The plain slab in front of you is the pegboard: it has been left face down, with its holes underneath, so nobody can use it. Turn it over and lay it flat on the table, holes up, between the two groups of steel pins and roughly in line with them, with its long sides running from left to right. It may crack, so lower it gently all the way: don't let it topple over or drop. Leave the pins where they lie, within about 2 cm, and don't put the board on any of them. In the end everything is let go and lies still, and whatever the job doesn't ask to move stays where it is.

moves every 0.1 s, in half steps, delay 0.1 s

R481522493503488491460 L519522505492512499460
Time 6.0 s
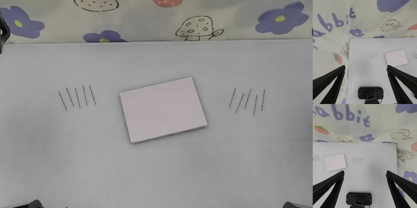C568 R568597317500587549600499502090 L432598320500588548600500500090

R462544488507476481460 L541544511486526497460
R447558482512466474460 L556564515478536496460
R448550485518462470460 L564572517476540495460
R455542494525462467460 L565568520477542493460
R457544501525464467478 L566566518479544494478
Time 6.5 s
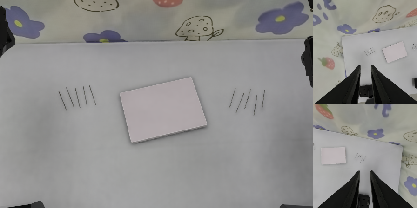C568 R557610311498586550597488523002 L441609322509593535598497482002

R457546501523464466500 L566566518479544492500
R458544504525464467500 L567568514478544492500
R456544503525464467500 L567568514478544492500
R456544503525466467500 L568568513478544492500
R456542503527466467500 L566568512478544492500
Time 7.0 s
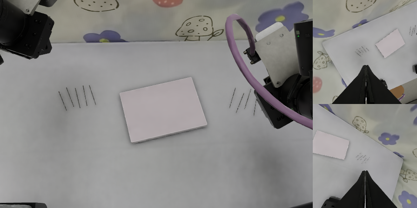C568 R545624307498582557582469548000 L453622326519597517590490457000

R456542503527466467500 L567566510476544491500
R456542503526468469500 L567564510476544491500
R454540504526468469500 L568558513478544490500
R454542504528468472500 L569552515478544490500
R452542503528468472500 L568552513478544490500
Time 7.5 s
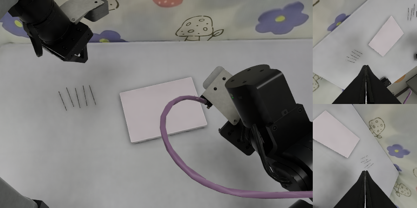C568 R535636304497578562561452563000 L464636329523597497577480439000

R451544505528468472500 L567554508476544489500
R447542506528468472500 L566556501472544490500
R447542506527468474500 L565556498469544491500
R445542503526466476500 L563554496469544491500
R444540502526466476500 L562554489467544490500
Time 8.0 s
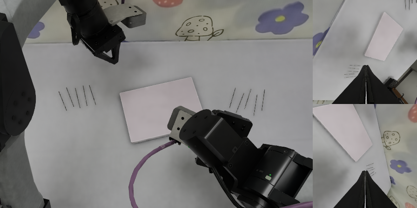C568 R525650300494574567531437571000 L477650336523595479557470424000

R439542503525466477500 L561552486465544491500
R441538504527468480500 L555548484464540493500
R447528506525472484500 L546542479466536494500
R455516507523476489500 L535530470465530496500
R466500511521484495500 L519510466472520496500
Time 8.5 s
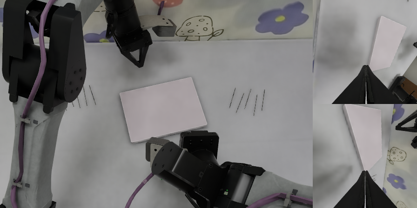C568 R514663297489569571500428570000 L490664340518591462533458416000

R473500509517488496500 L515506465476516495500
R484496509514494497500 L507498464480510497500
R493496508510496497500 L505496470482506497500
R499492508509500499500 L503496469481504499500
R502492507509500499500 L502496471483502500500
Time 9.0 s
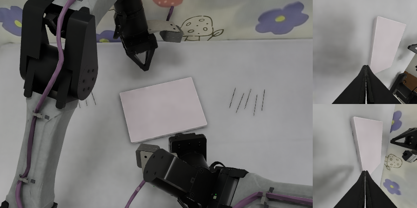C568 R510663298485566573495425566000 L491665339517589458528455415000

R505494504507502498500 L502496473483500500500
R507496505507502498500 L502496473483500500500
R506496502 L500496472483500500500
R504498501 L497494473485500501500
L495490474487500501500
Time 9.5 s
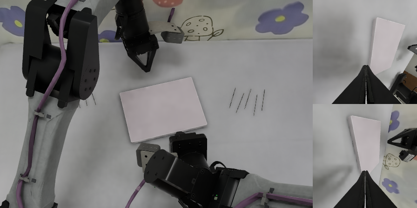C568 R511663299486564575495424564000 L492666339518588457527453416000

L494488476488500504500
L491488478488500504500
L491488478490500505500
L490490475487500506500
L488490474487500506500
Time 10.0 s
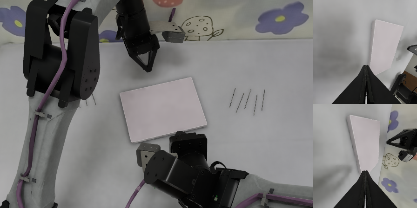C568 R511663299486564576495423564000 L493666339519588457526453416000

L488490474487500506500
L488490474487500506500
L488490474487500506500
L488490474487500506500
L488490474487500506500
L488490474487500506500
L488490474487500506500
L488490474487500506500
L488490474487500506500
L488490474487500506500
L488490474487500506500
L489488477487500506500
L489488477487500506500
L489488477487500506500
R513516499483496494500 L477500466492496510500
R526532499468492488500 L463510456495492513500
R535548498455488483500 L456518458505488515500
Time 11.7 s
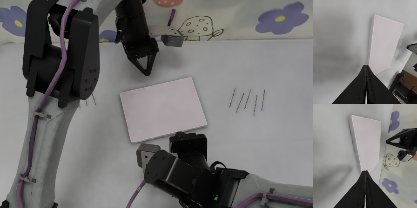C568 R512664299486566574494425566000 L491668334516585451528448419000

R532554495449484483500 L467518496526486510500
R515542495446480484500 L487518536545484504500
R503532497444478485500 L500528564555484501500
R495518502459470489500 L505526566554476499500
R496512500472464494500 L507522560549470495500
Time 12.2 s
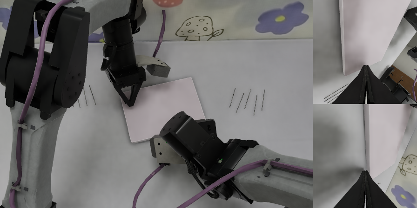C568 R518671302491586551484449584000 L482670317508582443540446427000

R502512501482458496500 L505514551546464492500
R501508509487456495500 L503510550544462491500
R499506515492456499500 L503508548543460488500
R494502517494456500500 L507510550541460488500
R488500521497456503500 L508510548541460488500
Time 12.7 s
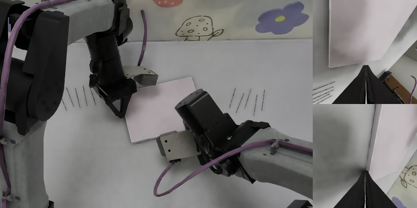C568 R521672304485590542464456582000 L476669310513584447557450435000

R485496524497456503500 L510510548541460488500
R481494529499456504500 L510510547541460488500
R479494528499456504500 L510510547541458488500
R477494528500456506500 L513510550539458487500
R478494524498456506500 L516510553539458487500
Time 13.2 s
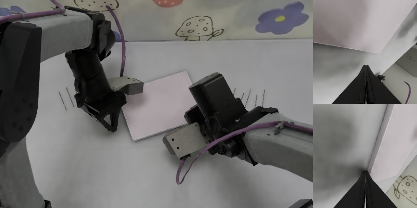C568 R521673309476590536446457572000 L473669301522584451571451449000

R480494514506460513500 L521510570536468484500
R482492502513464522500 L522508585534478478500
R481492478517468528500 L526508608533486476500
R479488464519472530500 L531508618531490475500
R477486459517474528500 L531510616528494476500
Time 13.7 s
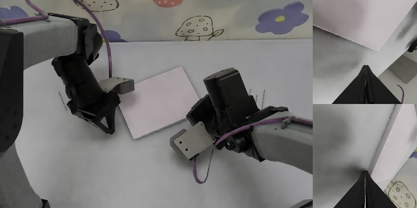C568 R520673308461584537438446557000 L473668304532583455575448459000

R478486473511480521500 L527512593527496480500
R478486483510484519500 L524510579526496482500
R477484487510488519500 L523510575525498484500
R478486485509490516500 L524510579527498485500
R478486483509490516500 L523512581527498485500
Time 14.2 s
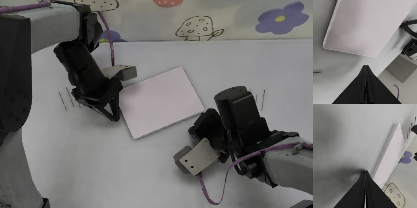C568 R518672303451578539439438548000 L475667309537580453573444461000

R477484487509490516500 L522512579527496485500
R478486485507490515500 L520514578527496485500
R479486488507490515500 L519514575527496485500
R481486493504492512500 L518514571528498487500
R484486496503494510500 L515516568530498488500
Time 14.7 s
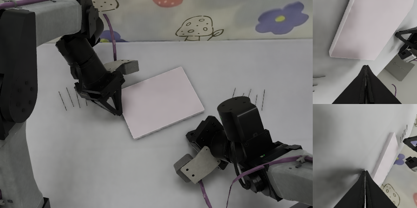C568 R517672301446574540440433544000 L477667312539578451572441463000

R485488499501494509500 L514516565532498488500
R488490498501496509500 L514516565532498488500
R491492497500496506500 L514518565532498488500
R491494497498496506500 L514518565532498488500
R493494497498496506500 L512518564531498490500
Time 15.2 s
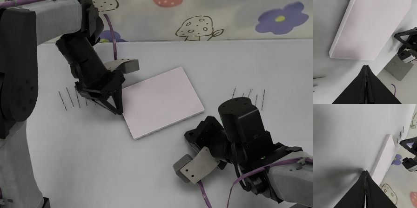C568 R515671301444572541441431541000 L477667312541578452571440463000

R494496498 L512518560529498492500
R498498499 L511516551526500495500
R499498502 L509516540521500495500
L506514530516500497500
L504512523511500498500
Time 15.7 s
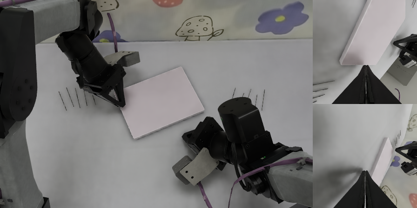C568 R514671300441571539442430541000 L478668318543580459569441458000

L503508514509500499500
L501504509
hold
hold
L500498496
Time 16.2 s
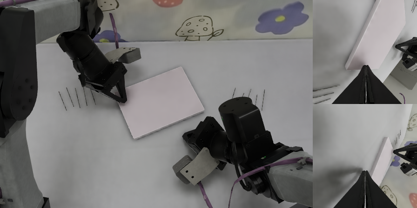C568 R515670300442571539442430541000 L479669321544582463569443455000

L500498496
L500498496
L500498496
L500498496
L500498496
L500498496
L500498496
L500498496
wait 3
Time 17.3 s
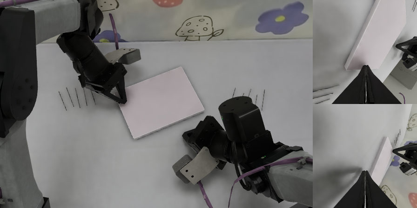C568 R514670300441571539442430541000 L479670320544582463569443456000

hold
R504504508494512493500 L499496532505508504500
R509506516488522487500 L498496561509518505500
R511506517488524487500 L497498565511518506500
R515512516484530486500 L495518560509524510500
R521520512477536481500 L492530544503530514500
R522522515474540479500 L499540536507536515500
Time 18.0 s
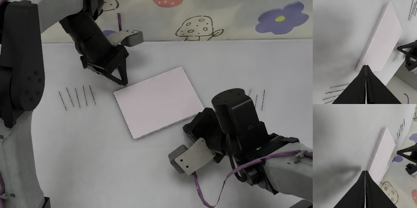C568 R515670305452577542443436551000 L479668333539586466566448445000

R523518517474544478500 L505544521511538515500
R526520512474546478500 L505538493511538515500
R526522503472546477500 L506530489513538516500
R525522503477528481500 L498526478509518510500
R525518503484512486500 L489520466504498506500
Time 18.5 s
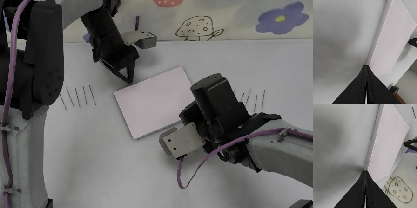C568 R516670310470586541450449570000 L482672332526590465557456430000

R522516504491498490500 L484510458504484501500
R519516505492488493500 L486496458505474498500
R516516504494482493500 L489496460504468495500
R513518500493478495500 L492496463502464494500
R508520495493476495500 L500498466501464492500
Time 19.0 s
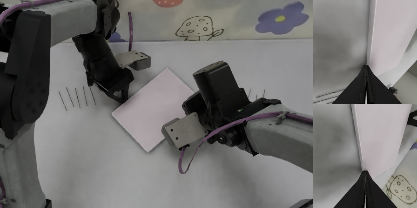C568 R519670314470587539447451569000 L478673319528590466565456438000

R505520493493476495500 L504500467501464492500
R504518484500474504500 L505498491500472489500
R503518475506474513500 L508496514499482487500
R498514454514472520500 L514494544499488485500
R495512440516474521500 L516494555499494485500
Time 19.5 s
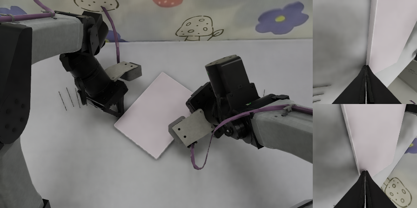C568 R519670316460582541442443558000 L477672314537588469571452449000

R490510434512476519500 L516496555496496488500
R489510449506480513500 L509502533493498491500
R487504461506484513500 L508504518490500492500
R482490480511488515500 L508504514492500493500
R482488480513488516500 L509504516492500493500
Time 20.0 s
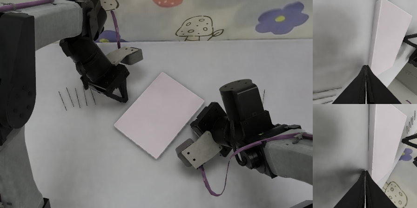C568 R519672307450577539441436550000 L480671322542585469570448451000

R482490480511490515500 L509506516494500493500
R482490480512490513500 L509506516494500493500
R480490480512490513500 L509506516494500493500
R482490480510490512500 L508506518496500494500
R484490486509492510500 L506508513496500494500
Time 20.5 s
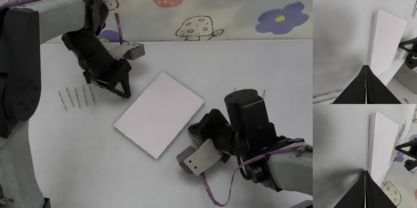C568 R518672304445572541443431545000 L481670324543584468569446452000

R486490491505494508500 L504510508496502494500
R490492492504494506500 L500510504
R491496490502494505500 L500510506
R493496491503496503500 L500510506
R493498491 L501510509
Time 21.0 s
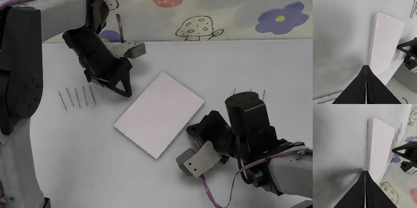C568 R517671304442570542444428542000 L481670325544583466568444452000

R495498492 L500508506
R496500492 L501504503
R499498497
hold
hold
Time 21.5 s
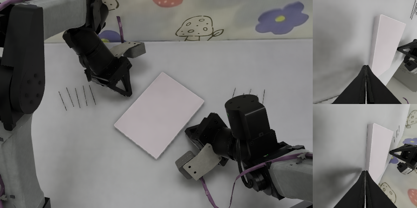C568 R516670303441569542444427540000 L482671325545582466567443452000

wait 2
R500504494495504496500 L505504498499502502500
R502508488492508493500 L508508496501506503500
R505510487491510490500 L513510494500508500500
R512520492491512490500 L508514495500508500500
R514526497493512491500 L508518496502506501500
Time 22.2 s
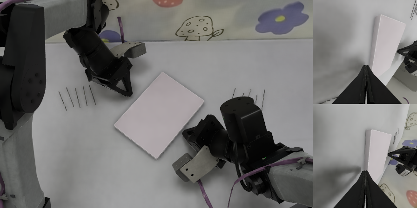C568 R514670301441570542443428541000 L482672325545582465566443452000

R513528499494510493500 L505518498
R513530499496508494500 L504520500
R509526503498506495500 L504524500
R506520507499506497500 L503526497
R510526502498506495500 L504528495
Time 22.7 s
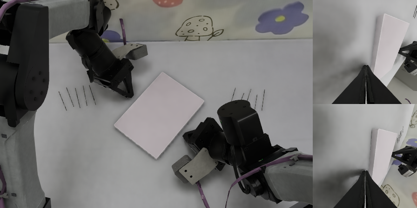C568 R515673301443570542444429542000 L482674326545582465566443451000

R512532496496506494500 L502530494
R515532493492506493500 L502530494
R500500500500500500500 L500500500500500500500
R500500500500500500500 L500500500
hold
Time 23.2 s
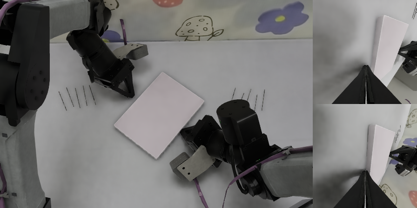C568 R513672303441567544445426539000 L483674326546581465565442452000

R503504499
R503504499
R506512502492504493500 L517508489501504503500
R506520507485508488500 L530514481502506505500
R506520507485506488500 L534518466494508504500
R507518505487506489500 L529524451488506504500
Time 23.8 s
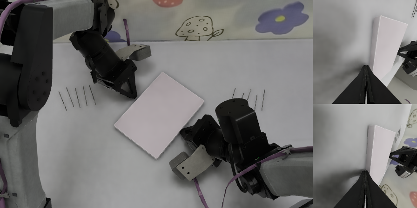C568 R513673304442569543444428541000 L486674324545581463564442449000

R501504509496504494500 L520520452485502501500
R494494515501504498500 L525516445481502499500
R490486522504504500500 L528512442480502497500
R486480527507502503500 L530510437478502496500
R484476530509502503500 L533510435476502495500
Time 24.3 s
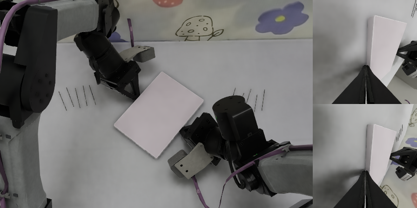C568 R513673304443570543444429542000 L486674324545581463564442450000

R481472534511502506500 L534508432474502495500
R479466535512500507500 L535506428472502494500
R477462538514500509500 L538504427470502493500
R474458541517500511500 L539502423469502493500
R471456543519500511500 L539502423469502493500
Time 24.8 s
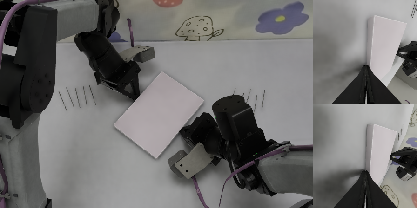C568 R513673304443571542444429542000 L486674324545581464564442450000

R471456543519500511500 L539502423469502493500
R473456543519500511500 L539502423469502493500
R473456543519500511500 L539502423469502493500
R471456543519500511500 L539502423469502493500
R473456543519500511500 L539502423469502493500
R472456545519500511500 L539502423469502493500
R471456543519500511500 L539502423469502493500
R471456543519500511500 L539502423469502493500
R471460538514500509500 L548474422471502491500
R471466532511502506500 L557444423474500490500
R472468530511502506500 L557434423478502496500
R474468531511500506500 L555422422483502500500
R474472529510498508500 L555416420484502503500
R476474525508498507500 L555414416483502504500
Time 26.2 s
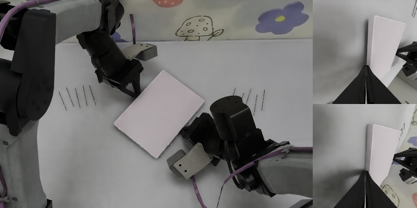C568 R513673304445572543443430544000 L487670325540586468567449446000

R479480522507498505500 L554422411485502507500
R482484519505500504500 L554430411485502511500
R486490514502500501500 L557436410489502513500
R490496509500500500500 L561442412490502515500
R497504503497500497500 L564450413494502517500
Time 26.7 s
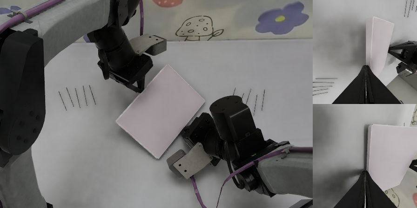C568 R513673304445572543443430544000 L490657322525594478573466441000

R501512496493500495500 L564458413494500517500
R509520488488502491500 L564470415496500518500
R514530480485502488500 L566478416496498518500
R521538472480502484500 L567486418497498518500
R529546464477502483500 L565494422498498516500
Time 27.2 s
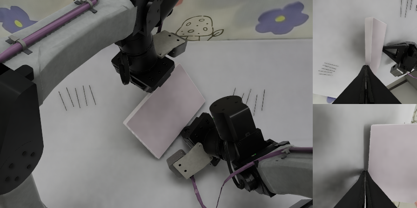C568 R513673304445572543443430544000 L496647317508599491577488437000

R529546464477502483500 L551506432494496511500
R530548460475502480500 L539516442494494511500
R533550457474504479500 L526524454495492513500
R536554454474504479500 L518526462497494514500
R536554454472504479500 L511528470499494515500
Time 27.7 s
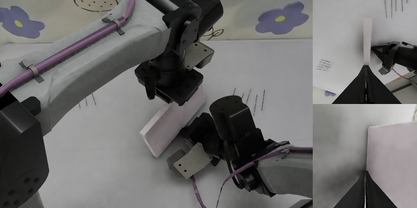C568 R513673304445572543443430544000 L505643310506600494577492436000

R538556450472504479500 L502530477500494517500
R539558448470504478500 L497530484503492520500
R541560447470504476500 L497530484503494520500
R542560445469504475500 L497530486505494521500
R542560445469504475500 L493530491501494520500
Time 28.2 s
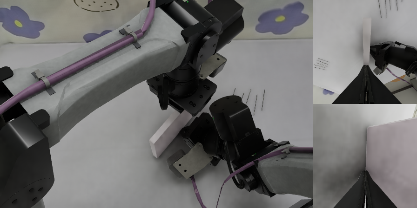C568 R513673304445572543443430544000 L510643306503600496577496436000

R542560445469504475500 L487530495500494517500
R542560445468504477500 L484530498499494515500
R542560445468504477500 L484530496500494513500
R542560445470504478500 L484530496500494513500
R542560445470504476500 L484532496500494513500
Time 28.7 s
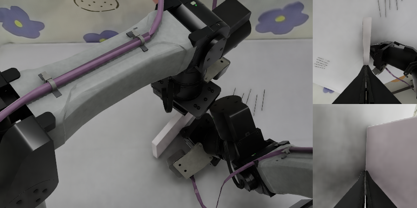C568 R513673304445572543443431544000 L510643305501600497577497437000

R542560445469504475500 L484530498500496513500
R541560447470504476500 L484532498500496513500
R536544456477502483500 L489520496502496511500
R532526467485502488500 L493508495503496510500
R528510476492502493500 L498496495505496508500
R519496488500500500500 L501484496507496505500
R536486490496516499500 L500486500507496503500
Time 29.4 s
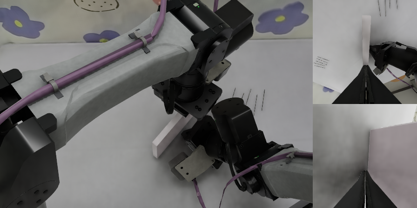C568 R515673301446573542443431545000 L511642304499600496577498436000

R551476489495532496500 L499488508508494501500
R571470486492544493500 L498492510508494501540
R593480486485554490500 L500492511508494501540
R588504482477546487500 L501492513508494501540
R592514481473544486540 L501496513511494500515
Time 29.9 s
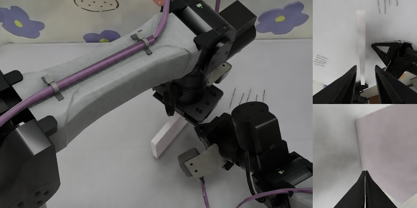C568 R522662302451568555454426550000 L510642303499600496577498437042

R594508484473540488540 L500504511508496501508
R601490493478542490540 L501512509508498501500
R597470502484540492540 L502532507506498500500
R589468501486534493540 L500550506
R585472500484528492524 L498564506
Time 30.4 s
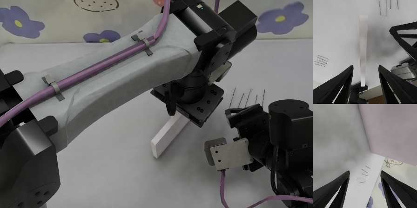C568 R542658303473574562472432568082 L510644304498600497579499438053

R560484493485518494508 L502552507
R558478498487516495500 L505534510507500498500
R561476502489518496500 L507520511507500498500
R569470509489522496500 L504514508
R560472510491518497500 L500514506
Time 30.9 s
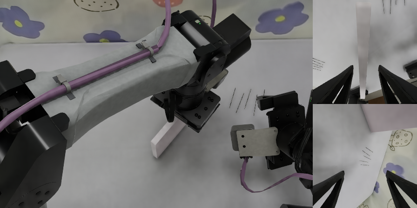C568 R557653305486578561484437576089 L511649304500600498579499438053

R547476507493516497500 L497514503504500501460
R539482504493514497500 L497514503503500503460
R535484503493514497500 L497512501501500503465
R533484504494512498500 L499506502502500501485
R531486503494512498500 L500504500500500500489
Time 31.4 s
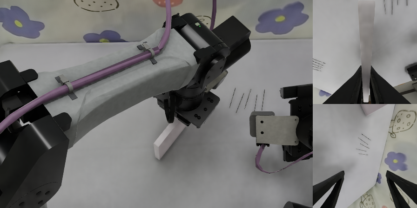C568 R563650306492579561491439579089 L510650304499600499579501438012

R527488502495510496500 L500504500500500500489
R525488503495510496500 L498504499500500500489
R526488503495510496500 L498504499
R528488504495512496500 L499504497
R526488503495510496500 L498504499
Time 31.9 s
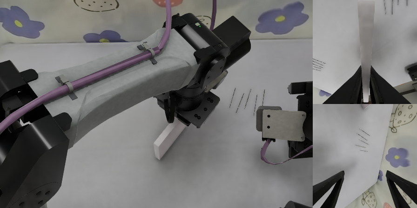C568 R567649307495580559495440580089 L510650305499600500578501438012

R519492501495508496500 L498504499
R516494497495506496500 L498504499
R514494497495506496500 L498504499
R513494499495506496500 L498504499
R513494499497506497500 L498504499
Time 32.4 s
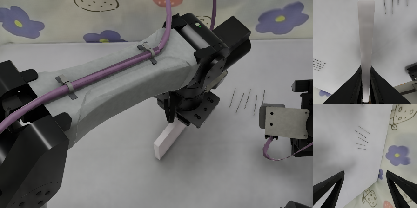C568 R568648307496581559496441581089 L510650305499600500578501438012

R511494500 L499504497
R508498496 L498504499
R503500497 L498504499
L499504497
L499504497
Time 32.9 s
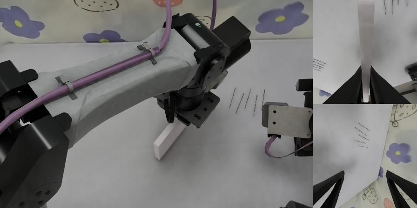C568 R569647307499581558497442581089 L510650305499600500578501438012

L498504499
L498504499
L502488494500500504490
L505470491504500506490
L512464496510512512490
L513458499515524516490
L508464512520532520490
L499474519523536524490
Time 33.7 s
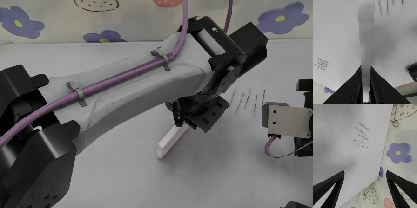C568 R569648307499582558497442582089 L513648303494600505574508433012

L491482529527538525490
L489484536529540526490
L488484544531542525490
L488486549534542523490
L485494552537540522490
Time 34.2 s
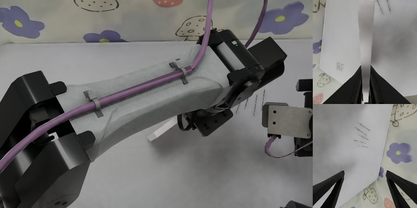C568 R569648307499582558497442582089 L513648308482595524553530421012

L483494551537540520490
L485490552541540517490
L488480555544540512490
L487482553545540510490
L487482551546540509490
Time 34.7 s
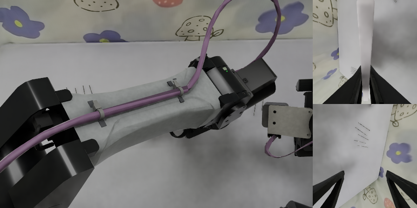C568 R569648307499582558497442581089 L508652314479586547529551419012

L489484547547538507490
L491484546547538505490
L494490540548536503490
L496494535549536501490
L499502525547536500490
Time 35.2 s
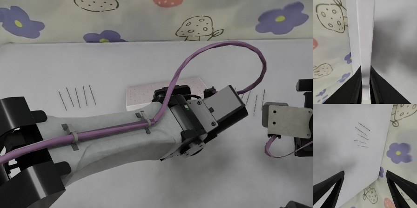C568 R569648307499582558497442581089 L501656318487569571508572431012

L504506518543534499490
L511500517533528497490
L517502513525520496490
L521502508518516496490
L521504506518512496490
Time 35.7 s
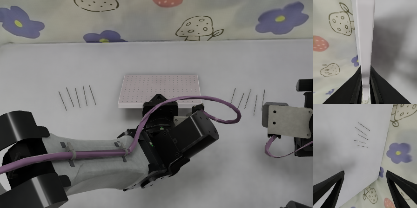C568 R569648307499582558497442581089 L499659319497553585499585447012

L518506503517508496490
L518508503514508497490
L516510502512506496490
L515512499510506497490
L515510499508506496490
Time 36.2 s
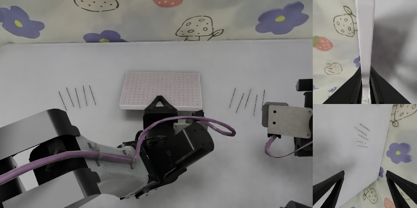C568 R569647307499581558497442581089 L499662319498543590499590457012

L513506500503508497490
L513504500499508497490
L513502500496506499490
L515502501496506499490
L515502501496506499490
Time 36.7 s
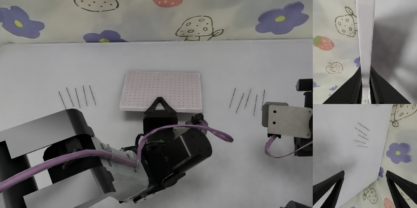C568 R569647307499581558497442581089 L499662319499541591498591459012

L515502501496506499490
L512500502
L512500502
L511500500
L511502500
L506502500
hold
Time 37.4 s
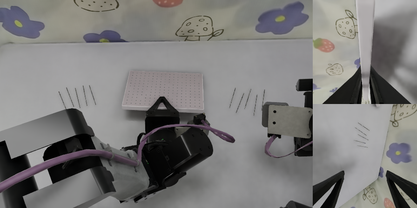C568 R569647307499581558497442581089 L501662319501541591498591459012

hold
hold
L501502498498500499514
L501502498498500499505
L501502498500500500511
L494494504507494498500
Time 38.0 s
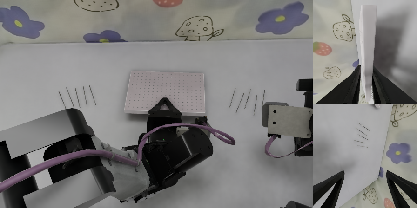C568 R569647307499581558497442581089 L502664318504545589496589455020

L492494505510492497514
L492498505510492497511
L492502505508490496514
L492508505506490496509
L493508506504492495509
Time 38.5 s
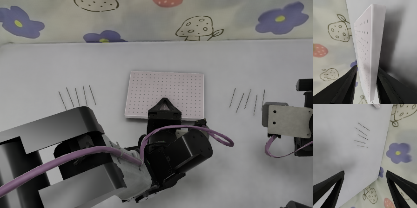C568 R569647307499581558497442581089 L502668318503547588494588453041

L495506509502492494505
L494508500489494496505
L493510489478496501500
L489512483470496501500
L486514475464498504500
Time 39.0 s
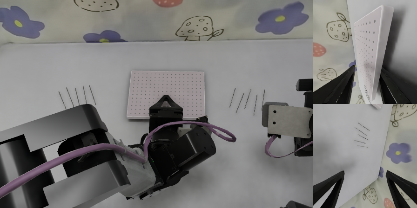C568 R569647307499581558497442581089 L503668318503549587498587451047

L484516475462498505500
L481516476461498507500
L479516477461498507500
L477516476464498506500
L477516475469498508500
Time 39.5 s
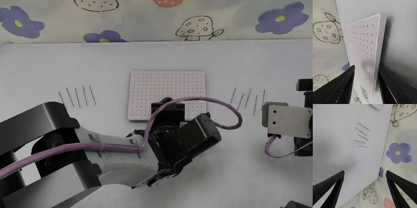C568 R569647307499581558497442581089 L504669316503566575499575434047

L477514475474498507500
L477514475480498508500
L476514474483498506500
L476508467486498508500
L477502464489498507500
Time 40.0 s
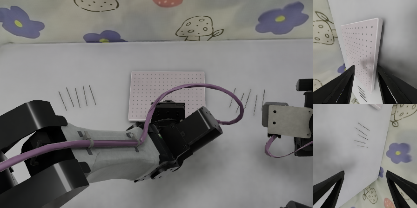C568 R569647307499581558497442581089 L504669315503573568499568427047

L476474457491498507523
L477446453493498506523
L478412456495498507531
L480382467500496506520
L482404485503494503511
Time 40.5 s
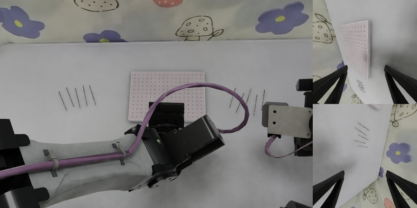C568 R569647307499581558497442581089 L504659306504578563497563423088

L477444493504492506500
L468486494502492511500
L473498498502494511500
L482492502506496507500
L487490506507496505500
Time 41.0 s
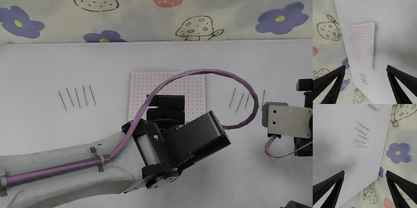C568 R569647307499581558497442581089 L502654305502579562497562421089

L491490507507496503500
L493490506508496501500
L496490505506498500500
L499492504
L499494504
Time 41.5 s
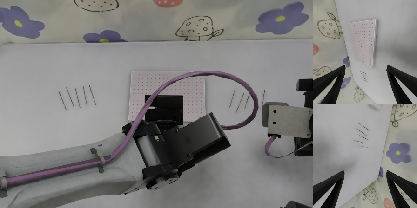C568 R569647307499581558497442581089 L501653305500577564497564423089

L499496502
hold
hold
hold
hold
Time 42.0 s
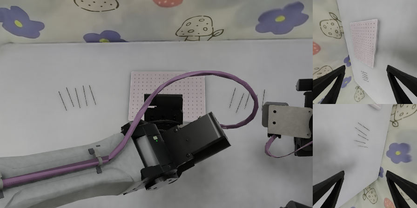C568 R569647307499581558497442581089 L501652305500576565498565424089

hold
hold
hold
hold
hold
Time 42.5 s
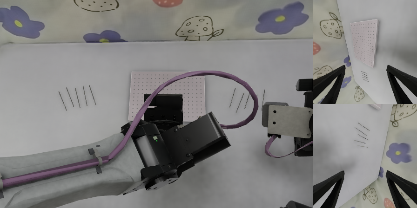C568 R569647307499581558497442581089 L501652305500576565498565424089

hold
hold
hold
hold
hold
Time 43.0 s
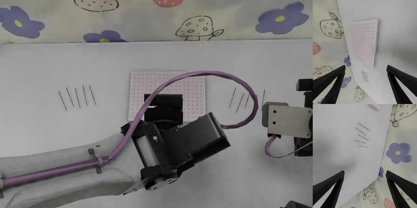C568 R569647307499581558497442581089 L501652305500576565498565424089

done
